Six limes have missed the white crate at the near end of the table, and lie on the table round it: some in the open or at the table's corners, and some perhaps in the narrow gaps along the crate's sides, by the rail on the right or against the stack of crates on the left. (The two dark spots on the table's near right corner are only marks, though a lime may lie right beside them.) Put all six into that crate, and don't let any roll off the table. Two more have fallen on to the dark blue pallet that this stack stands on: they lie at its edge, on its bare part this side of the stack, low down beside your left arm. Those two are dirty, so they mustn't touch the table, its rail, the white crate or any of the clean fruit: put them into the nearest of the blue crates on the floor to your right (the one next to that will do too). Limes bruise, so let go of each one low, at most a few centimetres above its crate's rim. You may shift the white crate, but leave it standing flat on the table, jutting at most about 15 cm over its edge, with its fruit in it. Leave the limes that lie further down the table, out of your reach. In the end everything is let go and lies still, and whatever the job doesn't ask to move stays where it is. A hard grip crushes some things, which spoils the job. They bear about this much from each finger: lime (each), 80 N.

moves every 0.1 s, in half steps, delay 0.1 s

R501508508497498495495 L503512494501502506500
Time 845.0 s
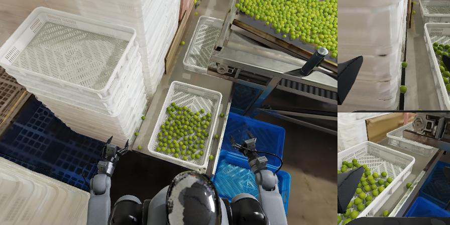C564 R591794362474525593596497528099e607764202 L420801357520527594598501479099e417770197

R501518518495494493495 L506526487504502511500
R501536539490488486484 L515558472506506523486
R501554553483484479486 L523582463508510536486
R501558563482484474477 L525596460507512540478
R499562565483482472484 L525596462505514541485
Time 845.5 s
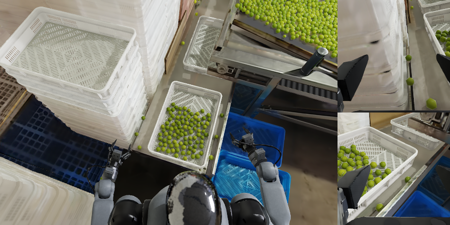C564 R592802370470537588592488537081e616765214 L424811352520525595594524474084e419769195

R499564563481482472476 L524594470500516543480
R501562563481482472483 L524588478496518544486
R499562563481482472480 L522580490490520543483
R499564563481484472487 L521574496486520542489
R497564560481484472492 L519564506481520539493
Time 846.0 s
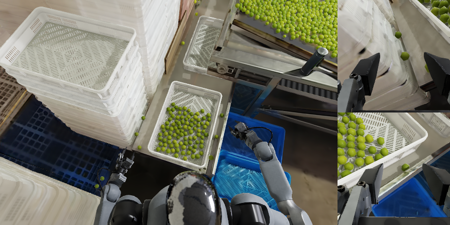C564 R591818386469559575580474554049e628764241 L430834346523537590571557459057e417769197

R497564560479484472500 L520560512475520538500
R499562561479486470500 L518544524470520533500
R499560563481486470500 L520538526464518528500
R493562560481486472500 L514526533463516526500
R498564559479488470500 L516524533461516524500
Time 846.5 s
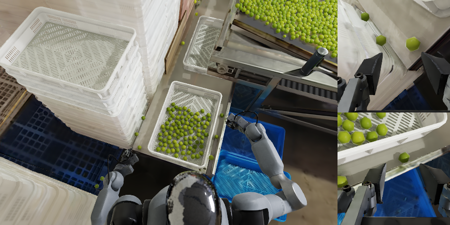C564 R591834401478578559563466569045e627764269 L433849349521568570543558431052e406772211

R496564558479488470500 L512518537460514521500
R496564556479488470500 L508518534456512519500
R499564551481490468500 L504518533456510517500
R501562549481490468500 L500518533458508517500
R502554537482492474500 L498516524465506514500
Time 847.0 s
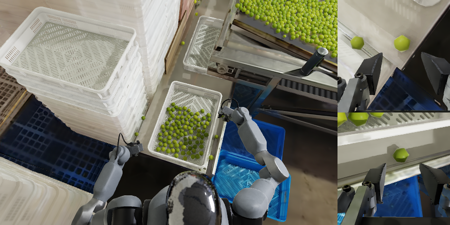C564 R589850415496590542545464582045e614763296 L436855356513593535525531408052e398777242

R507544530486496477500 L498514520470504511500e521512595
R509530516491498484500 L496516509481502507500e522512559
R503520507494498491500 L499514508489500504500
R508510503 L496510499493500503500
R502504500
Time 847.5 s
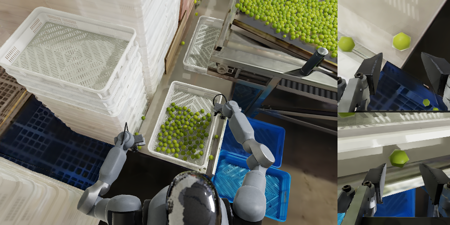C564 R590858420508594534536465586045e601761310 L436858359507598516521514403052e401779261

hold
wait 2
R506518501 L506520501
R509538504 L512538502
R510554510 L510554502
R511560516 L503560505
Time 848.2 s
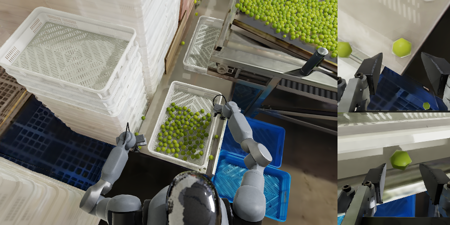C564 R590863421508594534535465587045e598761311 L438863359507598516521514403052e403781262

R510544512 L499548504
R513530504 L500530502
R511514504500502500464 L497512504502500500460
R504504503500502500464 L500504502502500500460
R502500502500500500474 L500502500500500500468
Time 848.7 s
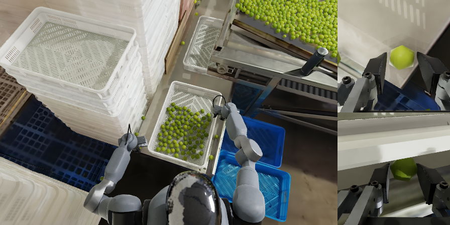C564 R592872423509594534536466587030e588761316 L438871360507598516522514403034e406783263

R498498502500500500483 L500500502500500500484e509506497
R500498502500500500483 L500500502500500500484e509506497
R500500502500500500483 L500500500500500500484
R500500500
hold
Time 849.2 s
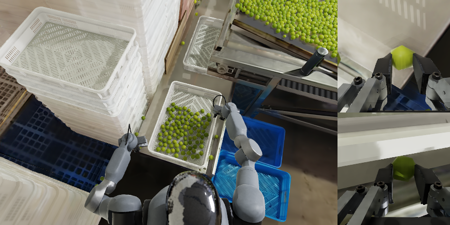C564 R592872423509594534536466587026e588761317 L438871360507598516522514403026e407784263

hold
R504502499
R504502499
hold
hold
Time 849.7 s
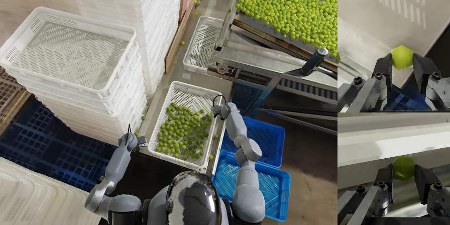C564 R592872423509594533536466587026e589761316 L438871360507598516522514403026e407784263

hold
R496490497 L498484498
R497482495 L499468496
R495452485500500502490 L507434497506502499490
R490426474497498504490 L519408497513506498490
R472400477491494506490 L546398506517510497490
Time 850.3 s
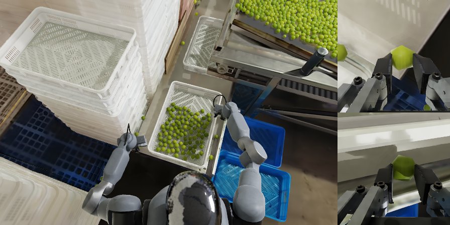C564 R592865420509594532537467587026e594761314 L439863359507598518521516403026e405782261

R457390478482494509490 L567402514519512495490
R438394485476494512490 L586418519521516498490
R429408485472494511490 L591432523520516500490
R414448479470494509490 L607462529513516504490
R403482472470494509490 L605484537508516512490
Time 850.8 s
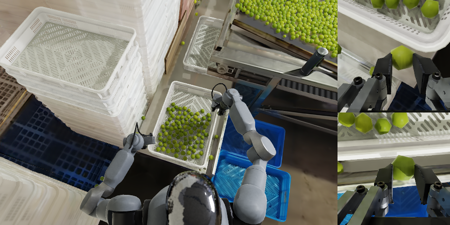C564 R578842413498599511535490593026e599752318 L457843363511594532509531405026e405782262

R413536464479498502490 L590530530497514518490e574528576
R431570465491502494490 L564564528488508522490e586526576
R459586466496502491490 L536578515484504520490
R476580477499500494490 L511572508487500516490
R498554489 L496554501492498509490
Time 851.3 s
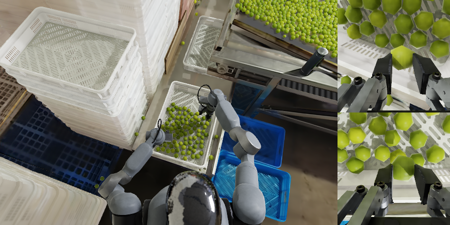C564 R559853407499600500533500594026e585754323 L475853370499596527496527404026e421787277

R502536490 L498534500
R502516498500502500526 L496514501500500502527e518512489
R498508498500500500526 L500506498498500500527e520512489
R498502498500500500521 L504502499498500498521
R498502500500500500506 L498502500500500500506
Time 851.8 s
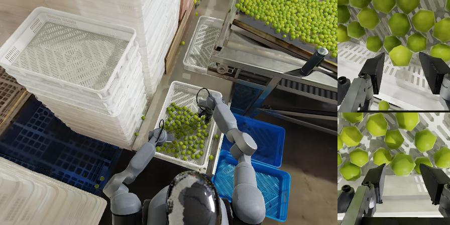C564 R559859406500600500534500594048e582756323 L474859370496597524496524403049e425789278

hold
hold
hold
hold
R500486500 L500482500
R500472500 L500464502502500500500
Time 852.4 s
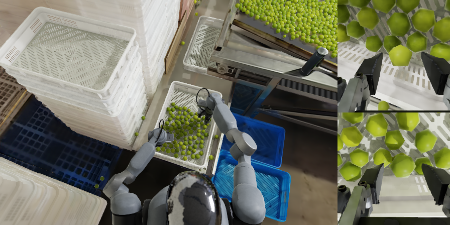C564 R559859405500600500534500594051e583756322 L474859370496597524496524403052e425789277

R512440492499496504500 L487428514516506501500
R521416485501492508500 L476404518528514503500
R542420471502490513500 L441416524525518509500e446486464
R549434452499486516500 L415438530520520512500e441478469
R561474432494486511500 L389486531505514515500
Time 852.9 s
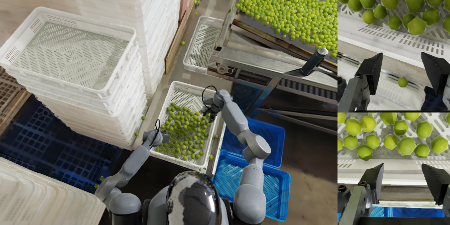C564 R565844400493600499528503596051e598754318 L465842374495592539485538409052e416786274

R562500426492488509500e581482454 L386522526493512519500
R545540429489492504500e548488470 L390552525485508518500
R547568439489496494500 L395568522481504517500
R516576454489498494500 L420572518483500513500e491480537
R507570471491500494500 L442566516488500510500e498484536
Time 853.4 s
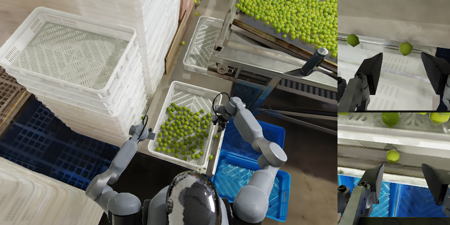C564 R577850385490599491521511597051e612752309 L440850380485594532472527408052e407780276

R498546487494500497500 L464548510491500506500
R501530492e492496509 L483534505495500503500
R505514497e501490506 L497516504
R508504499 L500506500
R506500501
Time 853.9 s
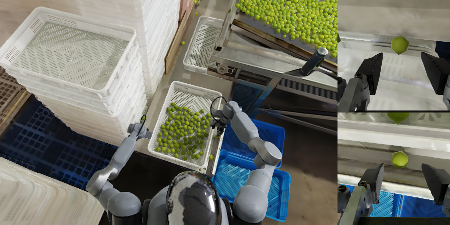C564 R576859382491599488521514597051e608754310 L433859382482594528470522407052e408778280

R504500501
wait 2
R503518494 L499518506
R504536489 L496536511
R499554482 L490550512
R493560484 L485556514
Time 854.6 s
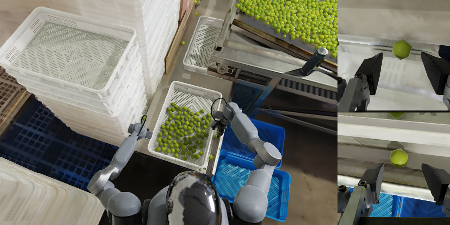C564 R578863381492599488521513597051e608755310 L433864384482594528470522407052e409779281

R494548489 L488542510
R497532491 L491528504
R501514496500502500460 L495510505500498502460
R496506497500500500460 L498504502500498500460
R496502497500500500468e501492506 L500500500500500500468
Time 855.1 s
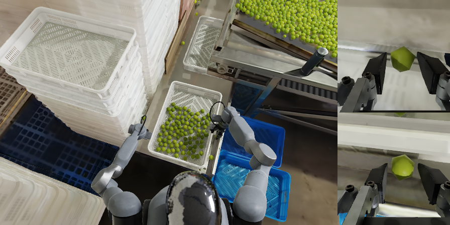C564 R577871379492599488522513597033e604759310 L431872386481594528470521407034e413780283

R498500500500500500483e501492506 L498500500500500500484
R502500498498498498483 L498500500498500500484
R502500498500500500483 L498500500498500500484
R496500499
hold
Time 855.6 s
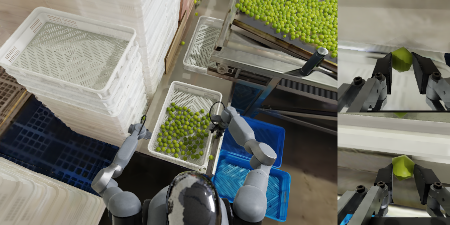C564 R577871379492599488522513597026e604758310 L431872386481594527470521407026e413780283

hold
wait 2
R504486503 L503482494
R503472505 L506466491
R504438511 L528432489505500495490
R502412513 L553408485508502491490
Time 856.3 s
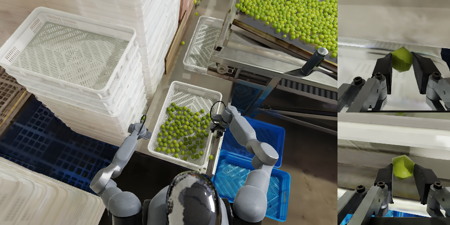C564 R577868379492599488522514597026e607756310 L432867384481595527471520407026e411780283

R492396521 L588406497510504488490
R480396523501498504490 L608414507511504484490
R455406526501498506490 L621430514507504483490e517498531
R442416530503500505490e499454530 L622438524504502487490e528494548
R417458534e470470541 L624458536502504490490
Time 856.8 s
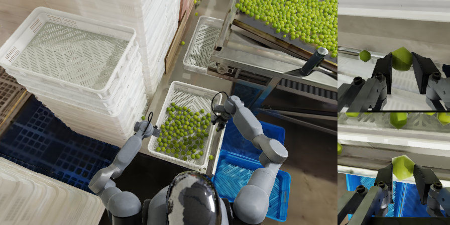C564 R573844384489599488523515596026e611748312 L455847384492594532472529408026e412779285

R410498535 L624476543497504491490
R423550519498498498490 L601518551490502498490
R449576515499498496490 L583548560487500502490e588476587
R479582504497500495490 L541572542487500504490e561474566
R488574500 L505578527491498506490
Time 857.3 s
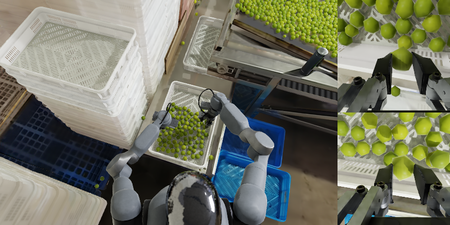C564 R555850391490599489521513597026e599748321 L484848396499596528470526408026e430777302

R500548500e470506511 L490564508493498505490
R501530496e482498509 L498540500
R504512501501500496526 L498516502500500500527e492490509
R498504502500500498526 L500508498500500500527e486486512
R494500501500498500521 L495500503502500502521
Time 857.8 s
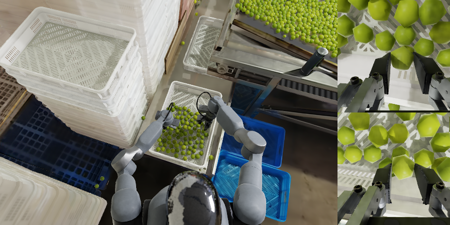C564 R555859391492599488522514597037e593750322 L484859398497597524470522407039e435775307

R496500501500498500506 L498500502500500500506
hold
hold
hold
hold
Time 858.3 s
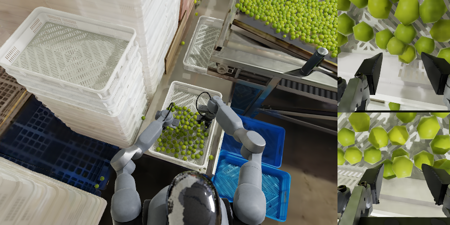C564 R554859391492599488522513597050e593750322 L483859399496597524470522407052e434774308

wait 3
R500482500 L500484500
R500464500 L500466500
R512430480502500502500 L495426507502498502500
R522408457 L490396512
R531422420503500509500 L451416534505498505500e452450528
R527448393504498513500 L414452548505496507500e449450523
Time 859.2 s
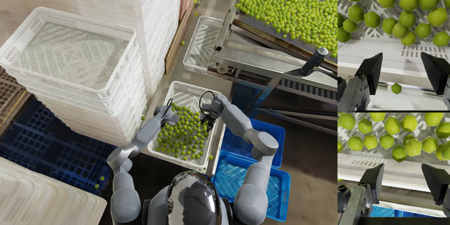C564 R558845384491599488523514596050e606745317 L480845400495597524471521407052e430770310

R532490368503498509500e615480403 L384502544504496513500
R520512365504498509500e596468409 L389532541502498511500
R513542368504496503500 L395556532500498512500
R515560373504498499500 L395562530502496513500
R506564401503498494500 L418562524502498511500
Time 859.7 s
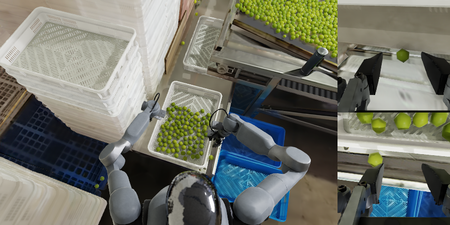C564 R565847356484598493522510597050e630736299 L455848411486595527471522407052e423764312

R501562425503498492500e504474509 L438562515501498508500
R497544461503496492500 L468548508
R496532475 L485534503
R497514495 L496516501
R502506498 L500506500
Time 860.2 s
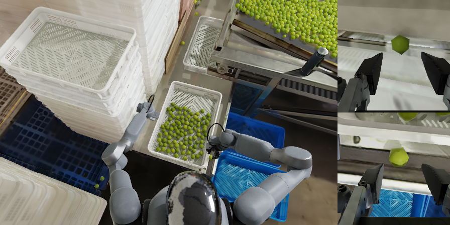C564 R565858343488599495521507598050e632732299 L444859415482594528471522407052e426765313

hold
hold
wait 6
R499518496 L497518506
R497536491 L494536511
R492552488 L488552512
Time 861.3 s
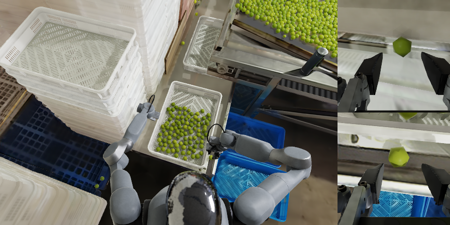C564 R565861343488599496521507597050e631733299 L445861416482594528470522407052e428765314

R491560492 L481558513
R495546495 L481544507
R498528498e485502518 L480530500
R498512502500502500460e491492519 L486512501498498502460
R499504504502500498460 L494504499498500500460
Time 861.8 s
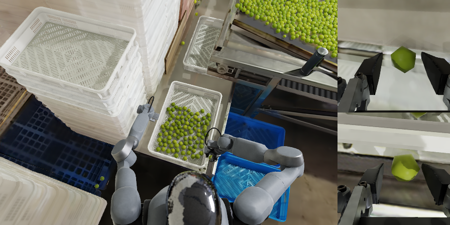C564 R564871341488599495522507597045e627738302 L442872419482594528470521407047e437765317

R499500504502498498468 L498500500500500500468
R498498502500498500483 L496502499500500500484
R496498501500500500483 L498502500500498500484
R498498502500500500483 L496502497500498500484
R496500501
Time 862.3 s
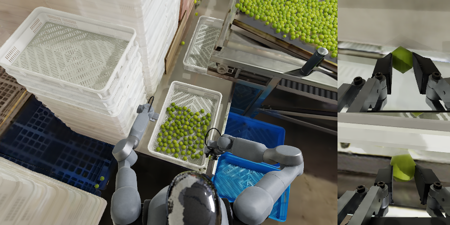C564 R564872341489599496522507597026e627737303 L442872419482594527470521407026e438764318

hold
hold
hold
hold
R502484500 L501488496
R504470501 L503476492
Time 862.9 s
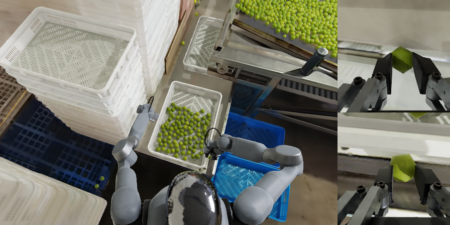C564 R563871341488599496522507597026e627736303 L442872418482595527471521407026e436765317

R507434505 L519444487504498499490
R507408507 L536418480507496495490
R496396511 L574406471514494488490
R484398511e498386536 L604406462519492485490
R471408517503500496490 L621418447517492483490
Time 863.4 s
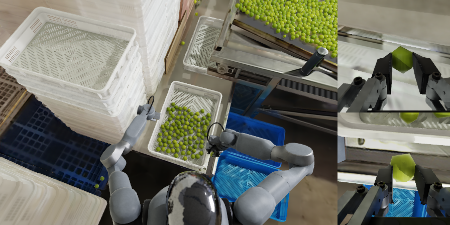C564 R563852343488599495523507597026e630725303 L447856412482594530480526406026e423767309

R457418523503502494490 L620424444520488481490
R437462535 L615444435520482479490
R430504552503500496490 L611462424516480477490
R442550551e414514570 L591506423512478476490e576612384
R459576549500498500490e416530560 L575542422511474474490e609622355
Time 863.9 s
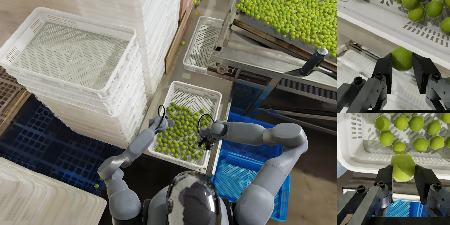C564 R548842351489599497524505597026e617708320 L472843396490590543502543410026e421778295

R488582532498496500490 L541574432504478478490
R500574520498498500490 L511572461501484484490
R506552509 L496548489501492492490e541524453
R504532501e466500518 L501534494e544518467
R504514501498500500526e468484519 L508516499500500498527
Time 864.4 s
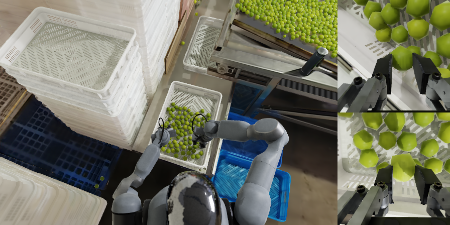C564 R543858357488599496522507597026e604715328 L478857385496589545520545413026e438794273

R508506503500498498526 L502504502500498498527
R509502504500500498521 L504498503500500498521
R504502499500500500507 L506498501500500500506e513504494
L506498501e513504494
Re493494503 L508500501
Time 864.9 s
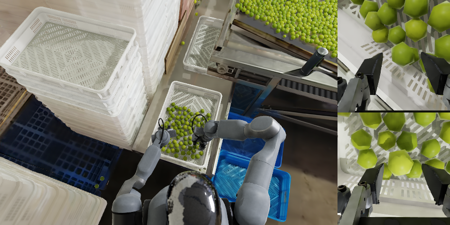C564 R543859358488599496522507597051e601714330 L478859385496589544522544413052e441795271

Re493494503
hold
hold
hold
hold
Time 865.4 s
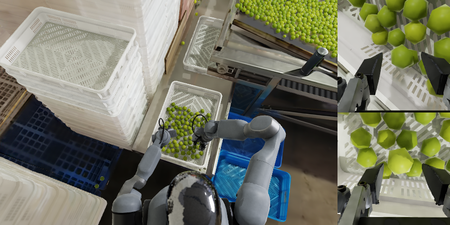C564 R544859358488599496522507597051e600713331 L479859385496589544521544413052e442796271

hold
hold
R498488500 L498482498
R498476500498502502500 L496464497
R486464487492512511500 L471430483504502503500
R476456477489522518500e524472488 L449410465503504505500e461500469
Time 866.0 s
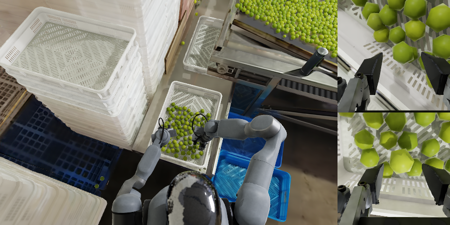C564 R543856357486599494523509597051e601711330 L477854383496590544521543412052e440795270

R461458467486526520500e523474488 L422422445503504507500e454500441
R460462462484524520500 L414442434503504505500
R455468455484524522500 L395474426501504508500
R451470457486526522500 L397492427501506508500
R448476450484524523500 L397516427499506508500e463486398
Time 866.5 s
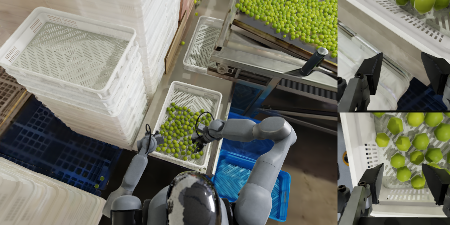C564 R533846348466593487541527587051e609708326 L455842368491589544515545412052e425793254

R450480450484524523500e523510484 L397528429498506510500e474482398
R450484452484524522500e521512483 L399542429496506509500
R454486449484524522500 L397550431496508509500
R452490449484526523500 L398560435496506511500
R450492450482524523500 L400570433494506513500
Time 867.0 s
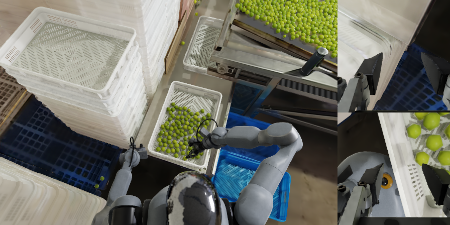C564 R519842336445582485552548571051e616713321 L429851351487589543505544410052e414786232

R450494450482524523500 L404576436494508511500
R450496452484524523500 L403580438492508511500
R452502451484524522500 L405586438492506513500
R452502451482524523500 L407588441492506513500
R454506453482526523500e516562466 L409594439489508514500
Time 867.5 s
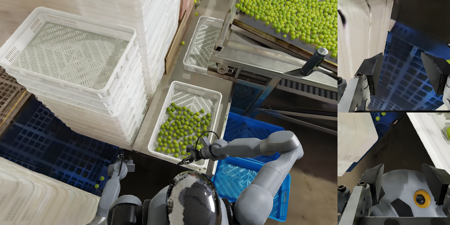C564 R506840325426566488553568550051e620724315 L405871336480589541493540409052e407778221

R456510453484526523500e513568464 L404594444489508514500
R454512453484524523500 L413598444487510514500
R455514455482524523500 L412600446487510514500
R456518460482524523500 L415602450489510514500
R457522458483524525500 L413604450487510516500
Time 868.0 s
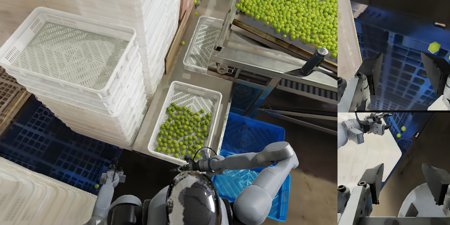C564 R494842314412548498546585527051e621740308 L383894324473589536480531407052e404777223

R460526462484524523500 L419604451485510516500
R464530465482522521500 L423602456485510516500
R470524476486520520500e481570458 L434588462485508516500
R475522483489516516500e483560458 L447574468487508514500
R487516496492512511500 L466548484492506509500
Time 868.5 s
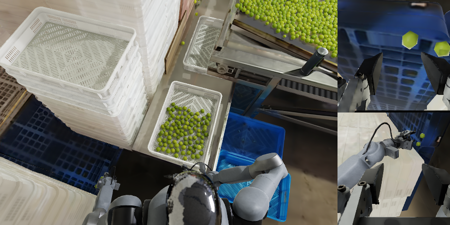C564 R484847306405530511530595507051e616757301 L366918315464589529467517407052e407783235

R491508503497508506500 L478530488493502507500
R497504504 L491512496
L500504502
hold
hold
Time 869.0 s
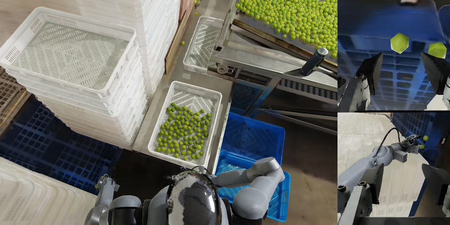C564 R482849305405527514527596503051e615762297 L362923313461588526465512407052e409786242

L499498504
L499498504
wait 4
L497510504
L497520506
L491538503
L486550501
L480546498
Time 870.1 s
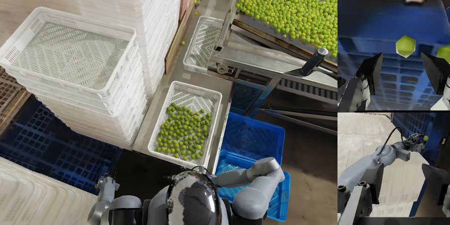C564 R482849305405526515527596503051e615762297 L362928317461588528464514408052e412788248

L479538492
L482526485
L487518481
L493512484496498499460
L498508487496498499460
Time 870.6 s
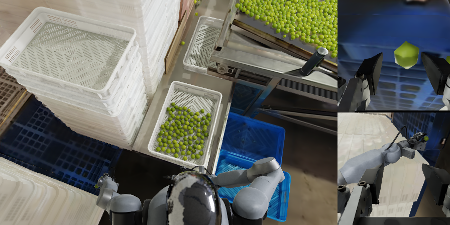C564 R482849305405526515527596503051e615762297 L358934318461588528465514407047e419790267

L498504487498500500468
L500504490498500500484
L501502492498500500484
L503502492498500500484e499502492
L503502496
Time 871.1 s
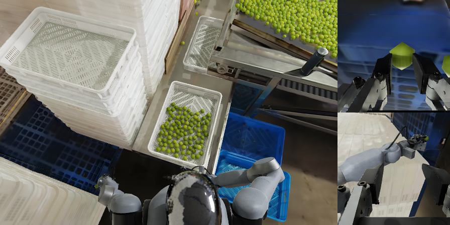C564 R482849305405526515527596503051e615762297 L358935317461588527465512407026e421790270

Le504500509
hold
hold
hold
hold
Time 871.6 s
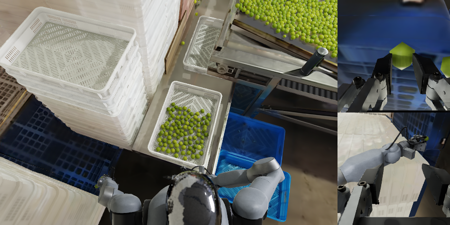C564 R482849305405526515527596503051e615762297 L358935317461588527465512407026e420790269

hold
L502496498
L505490497
L514478499500498500490
L523470508500498502490
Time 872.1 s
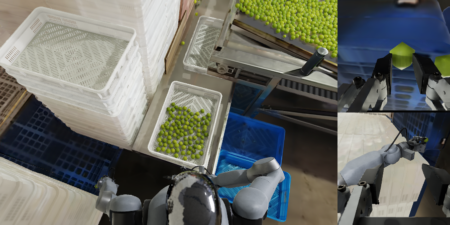C564 R482849305405526515527596503051e615762297 L358934314460589524465510407026e418790261

L562462527497498493490
L593458535491496484490
L611446536492498476490
L614434533495496471490
L608428519495496469490
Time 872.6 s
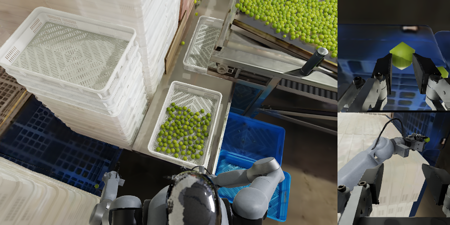C564 R482849305405526515527596503051e615762297 L377925314471595514471505405026e413788244

L606424519495498469490
L605422513495498469490
L604422511495498469490
L603422506497498469490e483482472
L601422506497498469490e484484475
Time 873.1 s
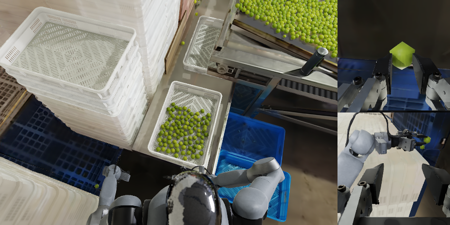C564 R482849305405526515527596503051e615762297 L405907314500600506476506403026e410785233

L598420499495498469490
L599420502497498469490
L598420499497498471490
L600420496497498471490
L600418498497498469490
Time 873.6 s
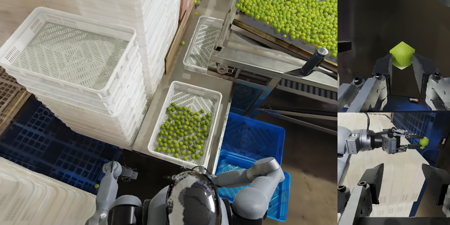C564 R482849305405526515527596503051e615762297 L431888312528596501480507402026e408782227

L598418495495496469490e483486491
L596418495497496471490e474480495
L594420488497498473490
L598422487495498473490
L593422492495498473490e480486500
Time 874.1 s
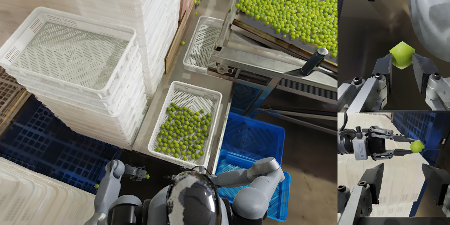C564 R482849305405526515527596503051e615762297 L457867309553585498484507402026e406779224

L578432494498498477490e468478507
L560448493499500486490
L546464494498498489490
L529476497497498491490e478486508
L513490498e474484510
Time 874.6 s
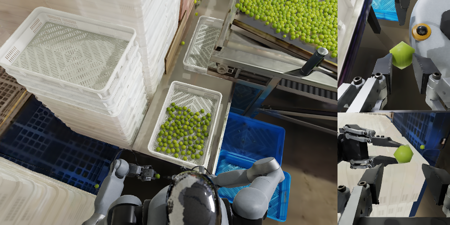C564 R482849305405526515527596503051e615762297 L474853307566575497487507401026e403777224

hold
hold
L499498504
L499498504
hold
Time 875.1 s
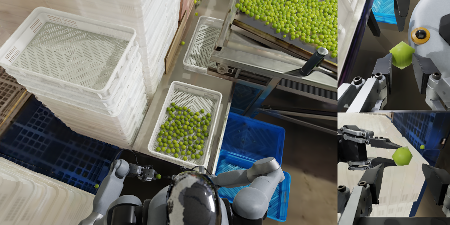C564 R482849305405526515527596503051e614762297 L475852307567574496487506401026e401775225

hold
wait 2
R483506503
R466510506
R454512508
R452516510
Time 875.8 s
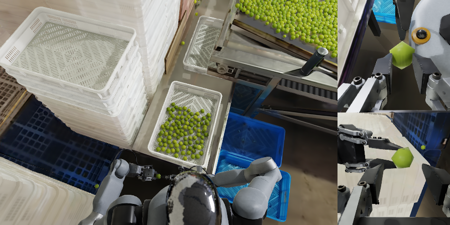C564 R478850306405526514527596503051e611764298 L475852307567574496487507401026e401775225

R462514507
R477510504
R493506503498500500460e497508491
R498504502498500500460e502506490
R502502502500500500467
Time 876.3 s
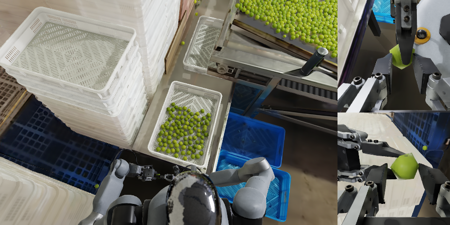C564 R471852307404526514527596503034e606768299 L475852307567574496487507401026e401775225

R500498502502500500483
R502500502500500500483
R502500502500500500483
L500502500500500500523
L500502500500500500523
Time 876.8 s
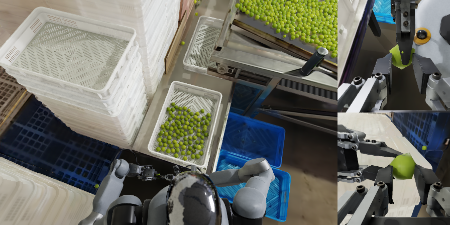C564 R471852307404526514527596503026e606768298 L475852307567574497488507401028e401775225

L500500500500500500518
L500500500500500500505
hold
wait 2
R517496497 L490488500
R536490494 L480476500
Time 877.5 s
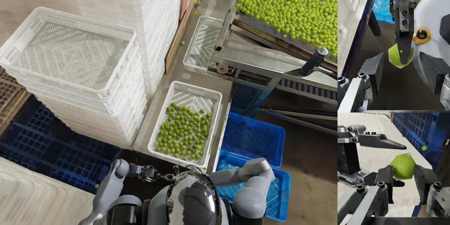C564 R471852307404526514527596503026e608767297 L474852307567574496488506401048e400774224

R576490483500500498490 L451486503513500506500e458454484
R605488472501500496490 L428502503525498511500e457440466
R620516463500504490490e579460447 L415534497522496516500
R616536456498504487490e566472439 L415554497519494518500
R611558457497506481490 L414566495515490521500
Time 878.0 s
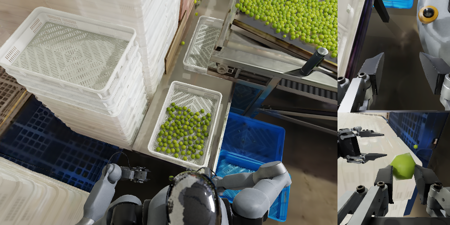C564 R494853302406530516531595504026e621759291 L459854308561579509488521403048e394765218

R610568467500508478490 L412570492512488524500
R605578468501508472490 L416568495510488524500
R605586468500506467490 L416568493506488523500
R600586475500506467490e521494461 L414568495504484525500
R599588481502508466490e517500460 L414568493501484527500
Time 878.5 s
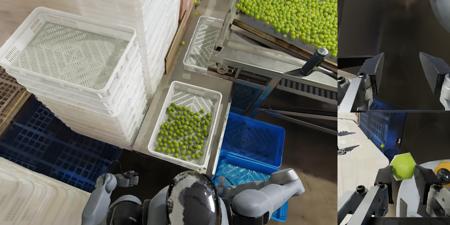C564 R522871295417551521553585502026e630755282 L437872308540589523492528404048e396763212

R596590489500510464490 L416566491501484527500
R591588492501508462490 L416566493499482528500
R588588496501506462490 L416564493497482528500
R585590493501506462490 L418562495499482526500
R582592498501506462490e484528487 L414562493497482528500
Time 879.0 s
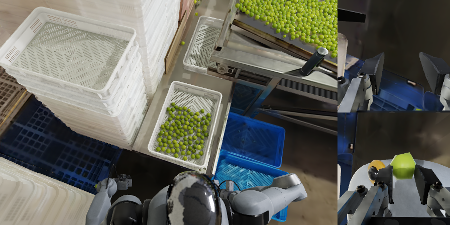C564 R547894294441576528578562498026e630756277 L415888307512595527499527404048e401767211

R581594500499504459490e480534486 L415564489495482528500
R582594509499504459490 L412558492497482526500
R577592514499502461490 L411560488495482526500
R579594514497500461490 L407560485493482525500
R581598514497500461490 L407558487493482525500
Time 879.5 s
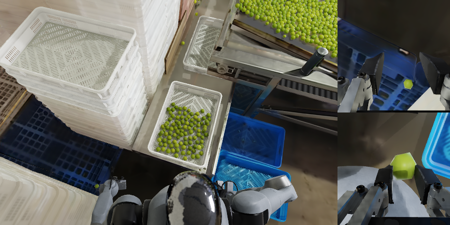C564 R568918296472592529595530495026e623765277 L393903305485596524508525404048e406775216

R582600519497498461490 L403556485495482526500
R582600521495496460490e424564492 L403554485496482524500
R577594524492494464490e415564489 L400552480494484521500e510528557
R573588525492494466490 L398550482494486519500
R555564524495494473490 L412542480493488515500
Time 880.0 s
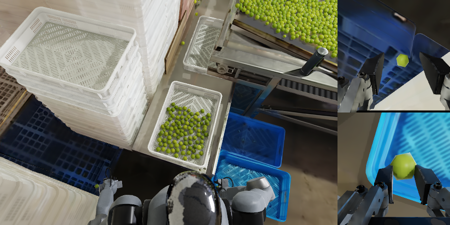C564 R586943300502597523600498498026e605780277 L369916303463591517516525405048e410783228

R536544517495494481490 L428534481494490511500
R522528504498496489490 L451524487497494508500
R512520500 L471518491
R507512495500500498526 L491512494
R503504496500500500526 L496504497
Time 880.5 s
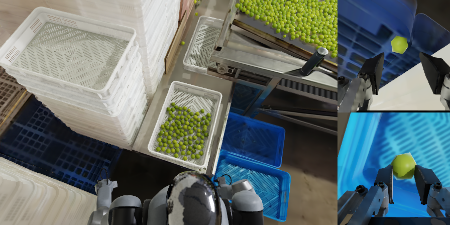C564 R592952303512597521599487502028e588788275 L356923300455589512520523405048e412787238

R500502498500500500521
R498502498500500500506
hold
R495500495
R496500497
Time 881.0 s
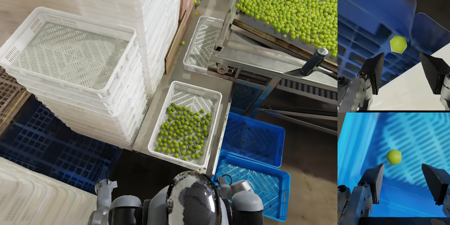C564 R592952303512597521599487502051e587789275 L355923300455589512520523405048e412787238

hold
R504500501
hold
hold
hold
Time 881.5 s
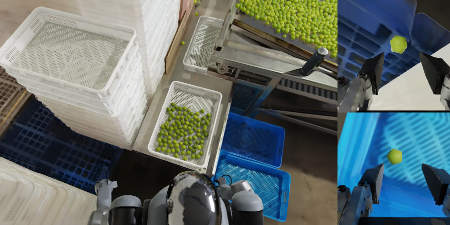C564 R592952303512597521599487502051e589788275 L355923300455589512520523405048e412787240

R497486495 L495510503
R495470493 L491518506
R490436488 L481532505
R478408484 L473544501
R466396476 L475542493
R458394474497500506500 L478534486
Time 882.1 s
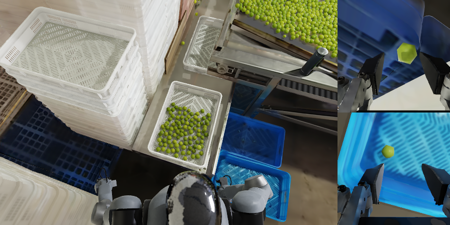C564 R594938300515597521599485501051e606778280 L352930304456589514519525405048e415789251

R465410478e573444491 L483524483
R472424485e558456482 L486516485
R480450488 L491508484498498502461
R485468493 L495502485498498502461e505498519
R493484503 L496502487498498500472
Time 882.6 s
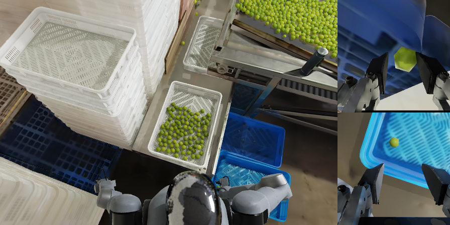C564 R588920295513597520599487502051e621766279 L350934303455588513520524405031e419789268

R501492504 L497500495500498500485e501498508
R501498504 L499500496500498500485
R503498505 L499500496500500500485
R503498505
R503498505
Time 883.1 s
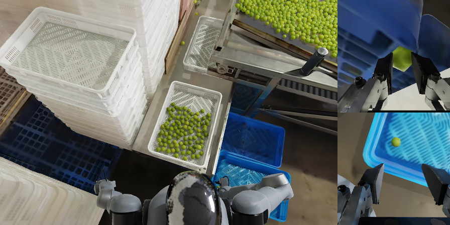C564 R587918295512597520599487502051e622765279 L350935302455589513520524405025e419790267

R501498504
hold
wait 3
R491492494501500506500 L504492499
R479484490500498510500 L509484497
R457466478498498520500 L528484515497500506490
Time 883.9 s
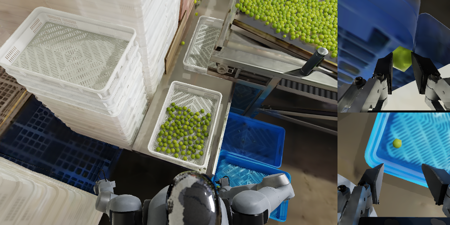C564 R587917295510597520599489502051e624764279 L350934300455589511521522405025e418790263

R432450472497496530500 L548490539496496511490
R424438470496496534500 L596492554495500503490
R419434475496498534500 L626486545491504494490
R416434481496498536500 L631462542495508485490
R415434487498498536500e529466473 L635446542500510478490
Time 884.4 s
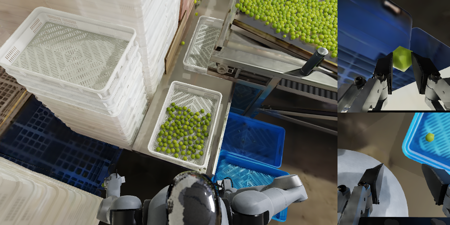C564 R570904290484597518599516504051e632755276 L368930305454589503522515403025e420791251

R419432496498498534500e525472472 L620430532500510476490
R418432495498498534500 L623426528501512472490
R414434503498500534500 L621422526503514470490
R416436503498500534500 L616420521503512470490
R415434511498500532500 L613418516502512468490e464470461
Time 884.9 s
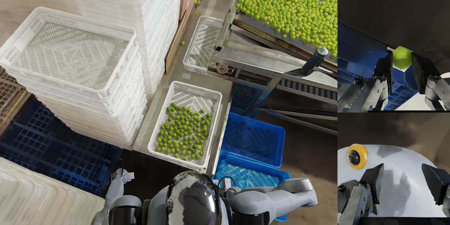C564 R548887289454587516589546505051e637748272 L399914308477597504516508402025e413787234

R416436513498500532500 L611414514502514466490e463470469
R413434519500500535500e500504490 L606412509502514468490
R417438520498500532500e498510489 L609414505502512466490
R415440519499500530500 L604414507502514464490
R411440523498500532500 L599414504502514466490
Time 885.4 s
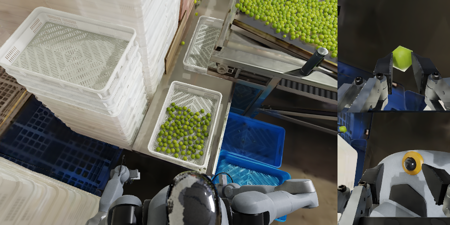C564 R527870293431571515572569505051e637748271 L427893309509600504507504400025e407780226

R407442522498500532500 L597414503502512466490
R412446527500500533500 L597412501502512464490
R410446528498500532500 L593412501502514464490
R413452531499500530500e469546501 L592414498502514464490
R411456533501500531500e464552500 L590416496502512464490e481486507
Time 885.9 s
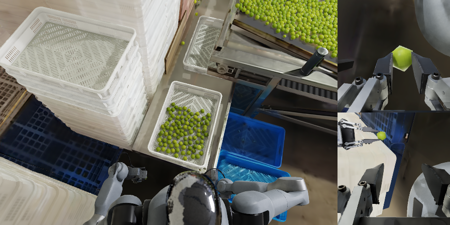C564 R504855299413548514549587504051e632755274 L453871308542591502496504400025e404777223

R413464529499502530500 L586418495500512465490e477486512
R425480521497502526500 L570432496501512472490
R438494517498500522500 L561444499502510476490
R460506509498500510500 L539464499501506484490
R475512506 L524476502500504490490e479488517
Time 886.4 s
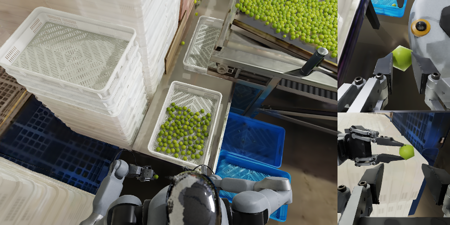C564 R485848305405527514527596503051e622767275 L472854307564576497488506401025e401775224

R487506502e489512492 L509488504e477484514
R494502499e496508491
hold
hold
hold
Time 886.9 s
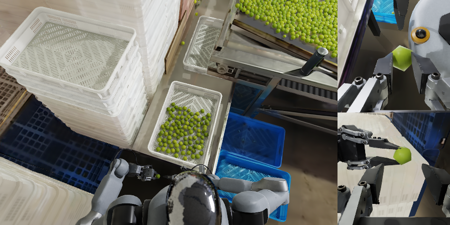C564 R483849306405527514527596503051e620770275 L474852307567574496487506401025e399774226

R482508501
R466514506
R452514508
R449516511
R460510509
R474506508
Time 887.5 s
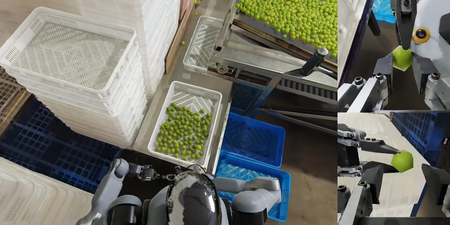C564 R473852307405527514527596503051e613775277 L474852307567574496487506401025e399774226

R491506506500500500460
R495502503500500502460
R500500502500500500468e499504492
R498498502500500500483
R498498502500502500483
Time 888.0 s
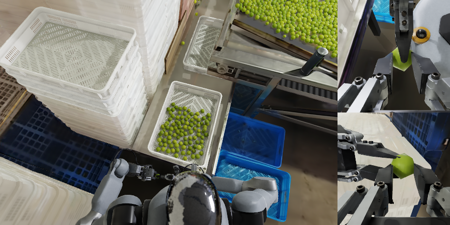C564 R471853307405527514527596503026e611776277 L474852307567574496487506401025e399774226

R500498502500502502483
hold
hold
hold
hold
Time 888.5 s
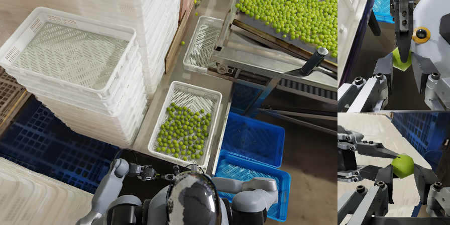C564 R471853308405526515527596502026e611777276 L474852307567574496487506401025e399774226

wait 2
L500502498500500500524
L500500498500500500524
L500500498500500500519
L500500502502500500505
hold
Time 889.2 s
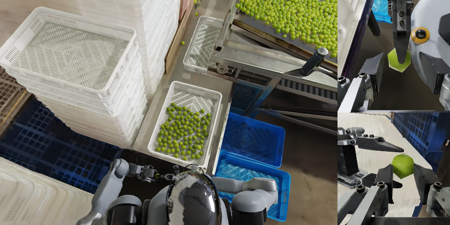C564 R471852308405526515526596502026e611777276 L474852307567574496487506401047e399774226

hold
hold
R517496495 L494494501
R534492492 L489488502
R574492483499498492490 L477474502
R601490471500496488490 L467464500e456458506
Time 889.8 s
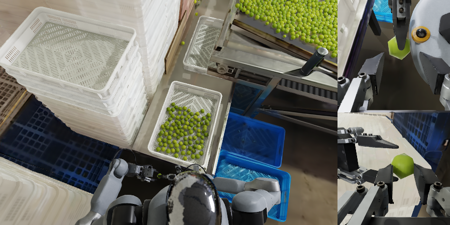C564 R476852307405527515527596502026e615774275 L473850307567574496487507401048e397772226

R615508460499496482490 L467466502e454454510
R610526451498496477490e563444456 L471472501
R607544446498498475490e551452454 L486480499
R606552454498498475490 L488488500
R603562460497498471490 L496494497e482480507
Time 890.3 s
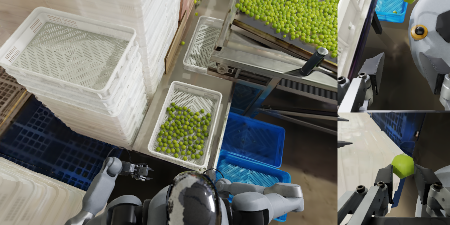C564 R504858297411544512545589503026e631760267 L466843308567574497487507401048e390765227

R604568462497498469490 Le480480511
R600570465499498471490
R601576471499498471490e512484476
R604582476497498469490e508492477
R604582484500500467490
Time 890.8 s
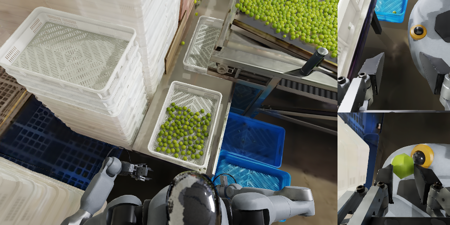C564 R530876288425566510566575503026e636753263 L466843308567574496487507401048e388762228

R603584492502500468490
R601584490500500467490 Le490490508
R599588493500500465490 Le488488508
R594586499500500467490
R591588502502500468490
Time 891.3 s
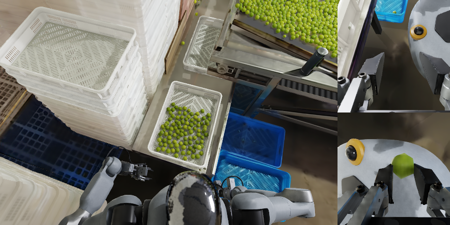C564 R555898287447584510585553503026e635755261 L466843308567574496487507401048e386761229

R597590505502500466490e478536488
R594588509502500466490e472542487
R595588515502502466490
R591590523504502464490
R591590524504502464490
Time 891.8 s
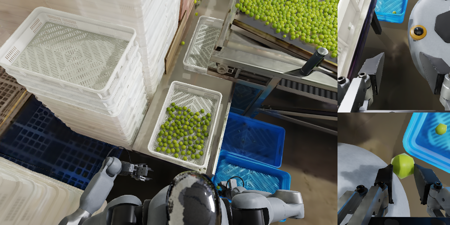C564 R579920289475596512597525504026e628765261 L466843308567574496487507401048e386761229

R589590526504502464490
R594590529505502462490
R584584529505502462490
R576580530505502462490e393572507
R553560520505502472490e402558505
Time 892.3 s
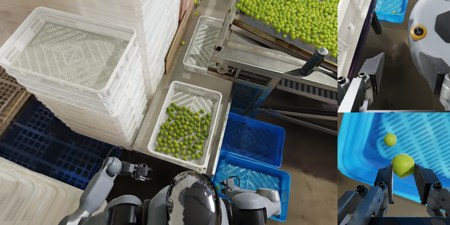C564 R598942296506598517600494503026e611780264 L466843308567574496487507401048e386761229

R538544505503504482490
R529528497500502488490
R516518501499500494490
R509508504500500498526
R510502502500500498526 Le493492505
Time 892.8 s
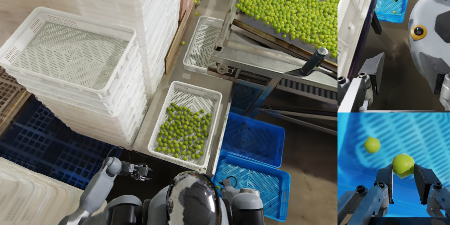C564 R603951298516597518599483502028e593789265 L466843308567574496487507401048e386761229

R504500501500500500521 Le493494505
R498500502500500500506
hold
hold
hold
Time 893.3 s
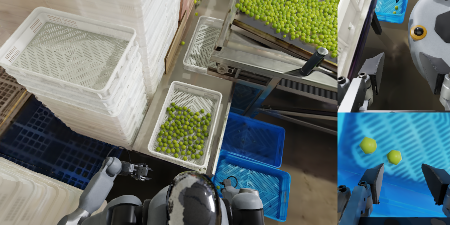C564 R604951298517597518598482502050e593789265 L466843308567574496487507401048e386760229

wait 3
R498488498
R495474495
R490448488
R481428482
R473428483
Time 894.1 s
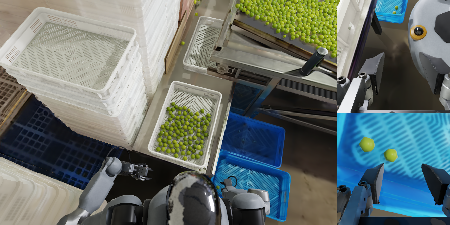C564 R605944297519596518598480501050e604784263 L466843308567574496487507401048e385760229

R466438486
R475458489
R487474494
R497488493
R501496496e504498489
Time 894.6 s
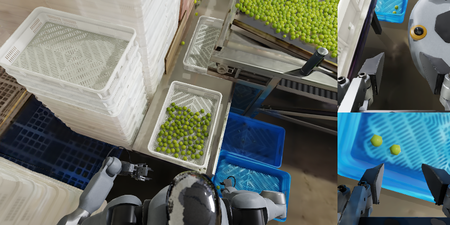C564 R600932295517597519598482502050e617776261 L466843308567574496487507401048e385760229

R505500497
R505500497
hold
hold
hold
hold
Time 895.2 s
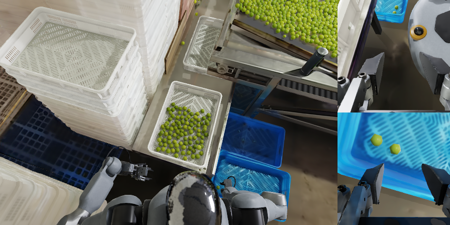C564 R600932295517597518598482502050e617776259 L466843308567574496487507401048e385760229

hold
hold
hold
hold
hold
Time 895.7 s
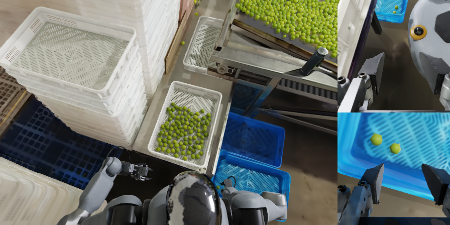C564 R600932294517597518598482502050e617776259 L466843308567574496487507401048e385760229

hold
hold
hold
hold
hold
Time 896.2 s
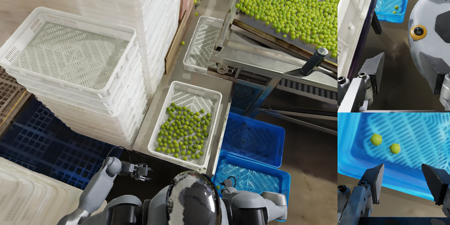C564 R600932294517597518598482502050e617776259 L466843308567574496487507401048e385760229

hold
hold
hold
hold
hold
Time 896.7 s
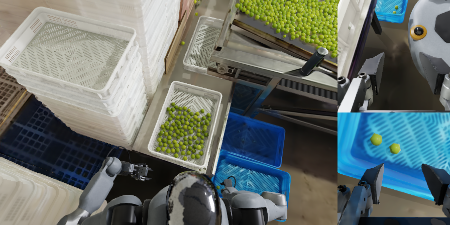C564 R600932294517597518598482502050e617776259 L466843308567574496487507401048e385760229

done
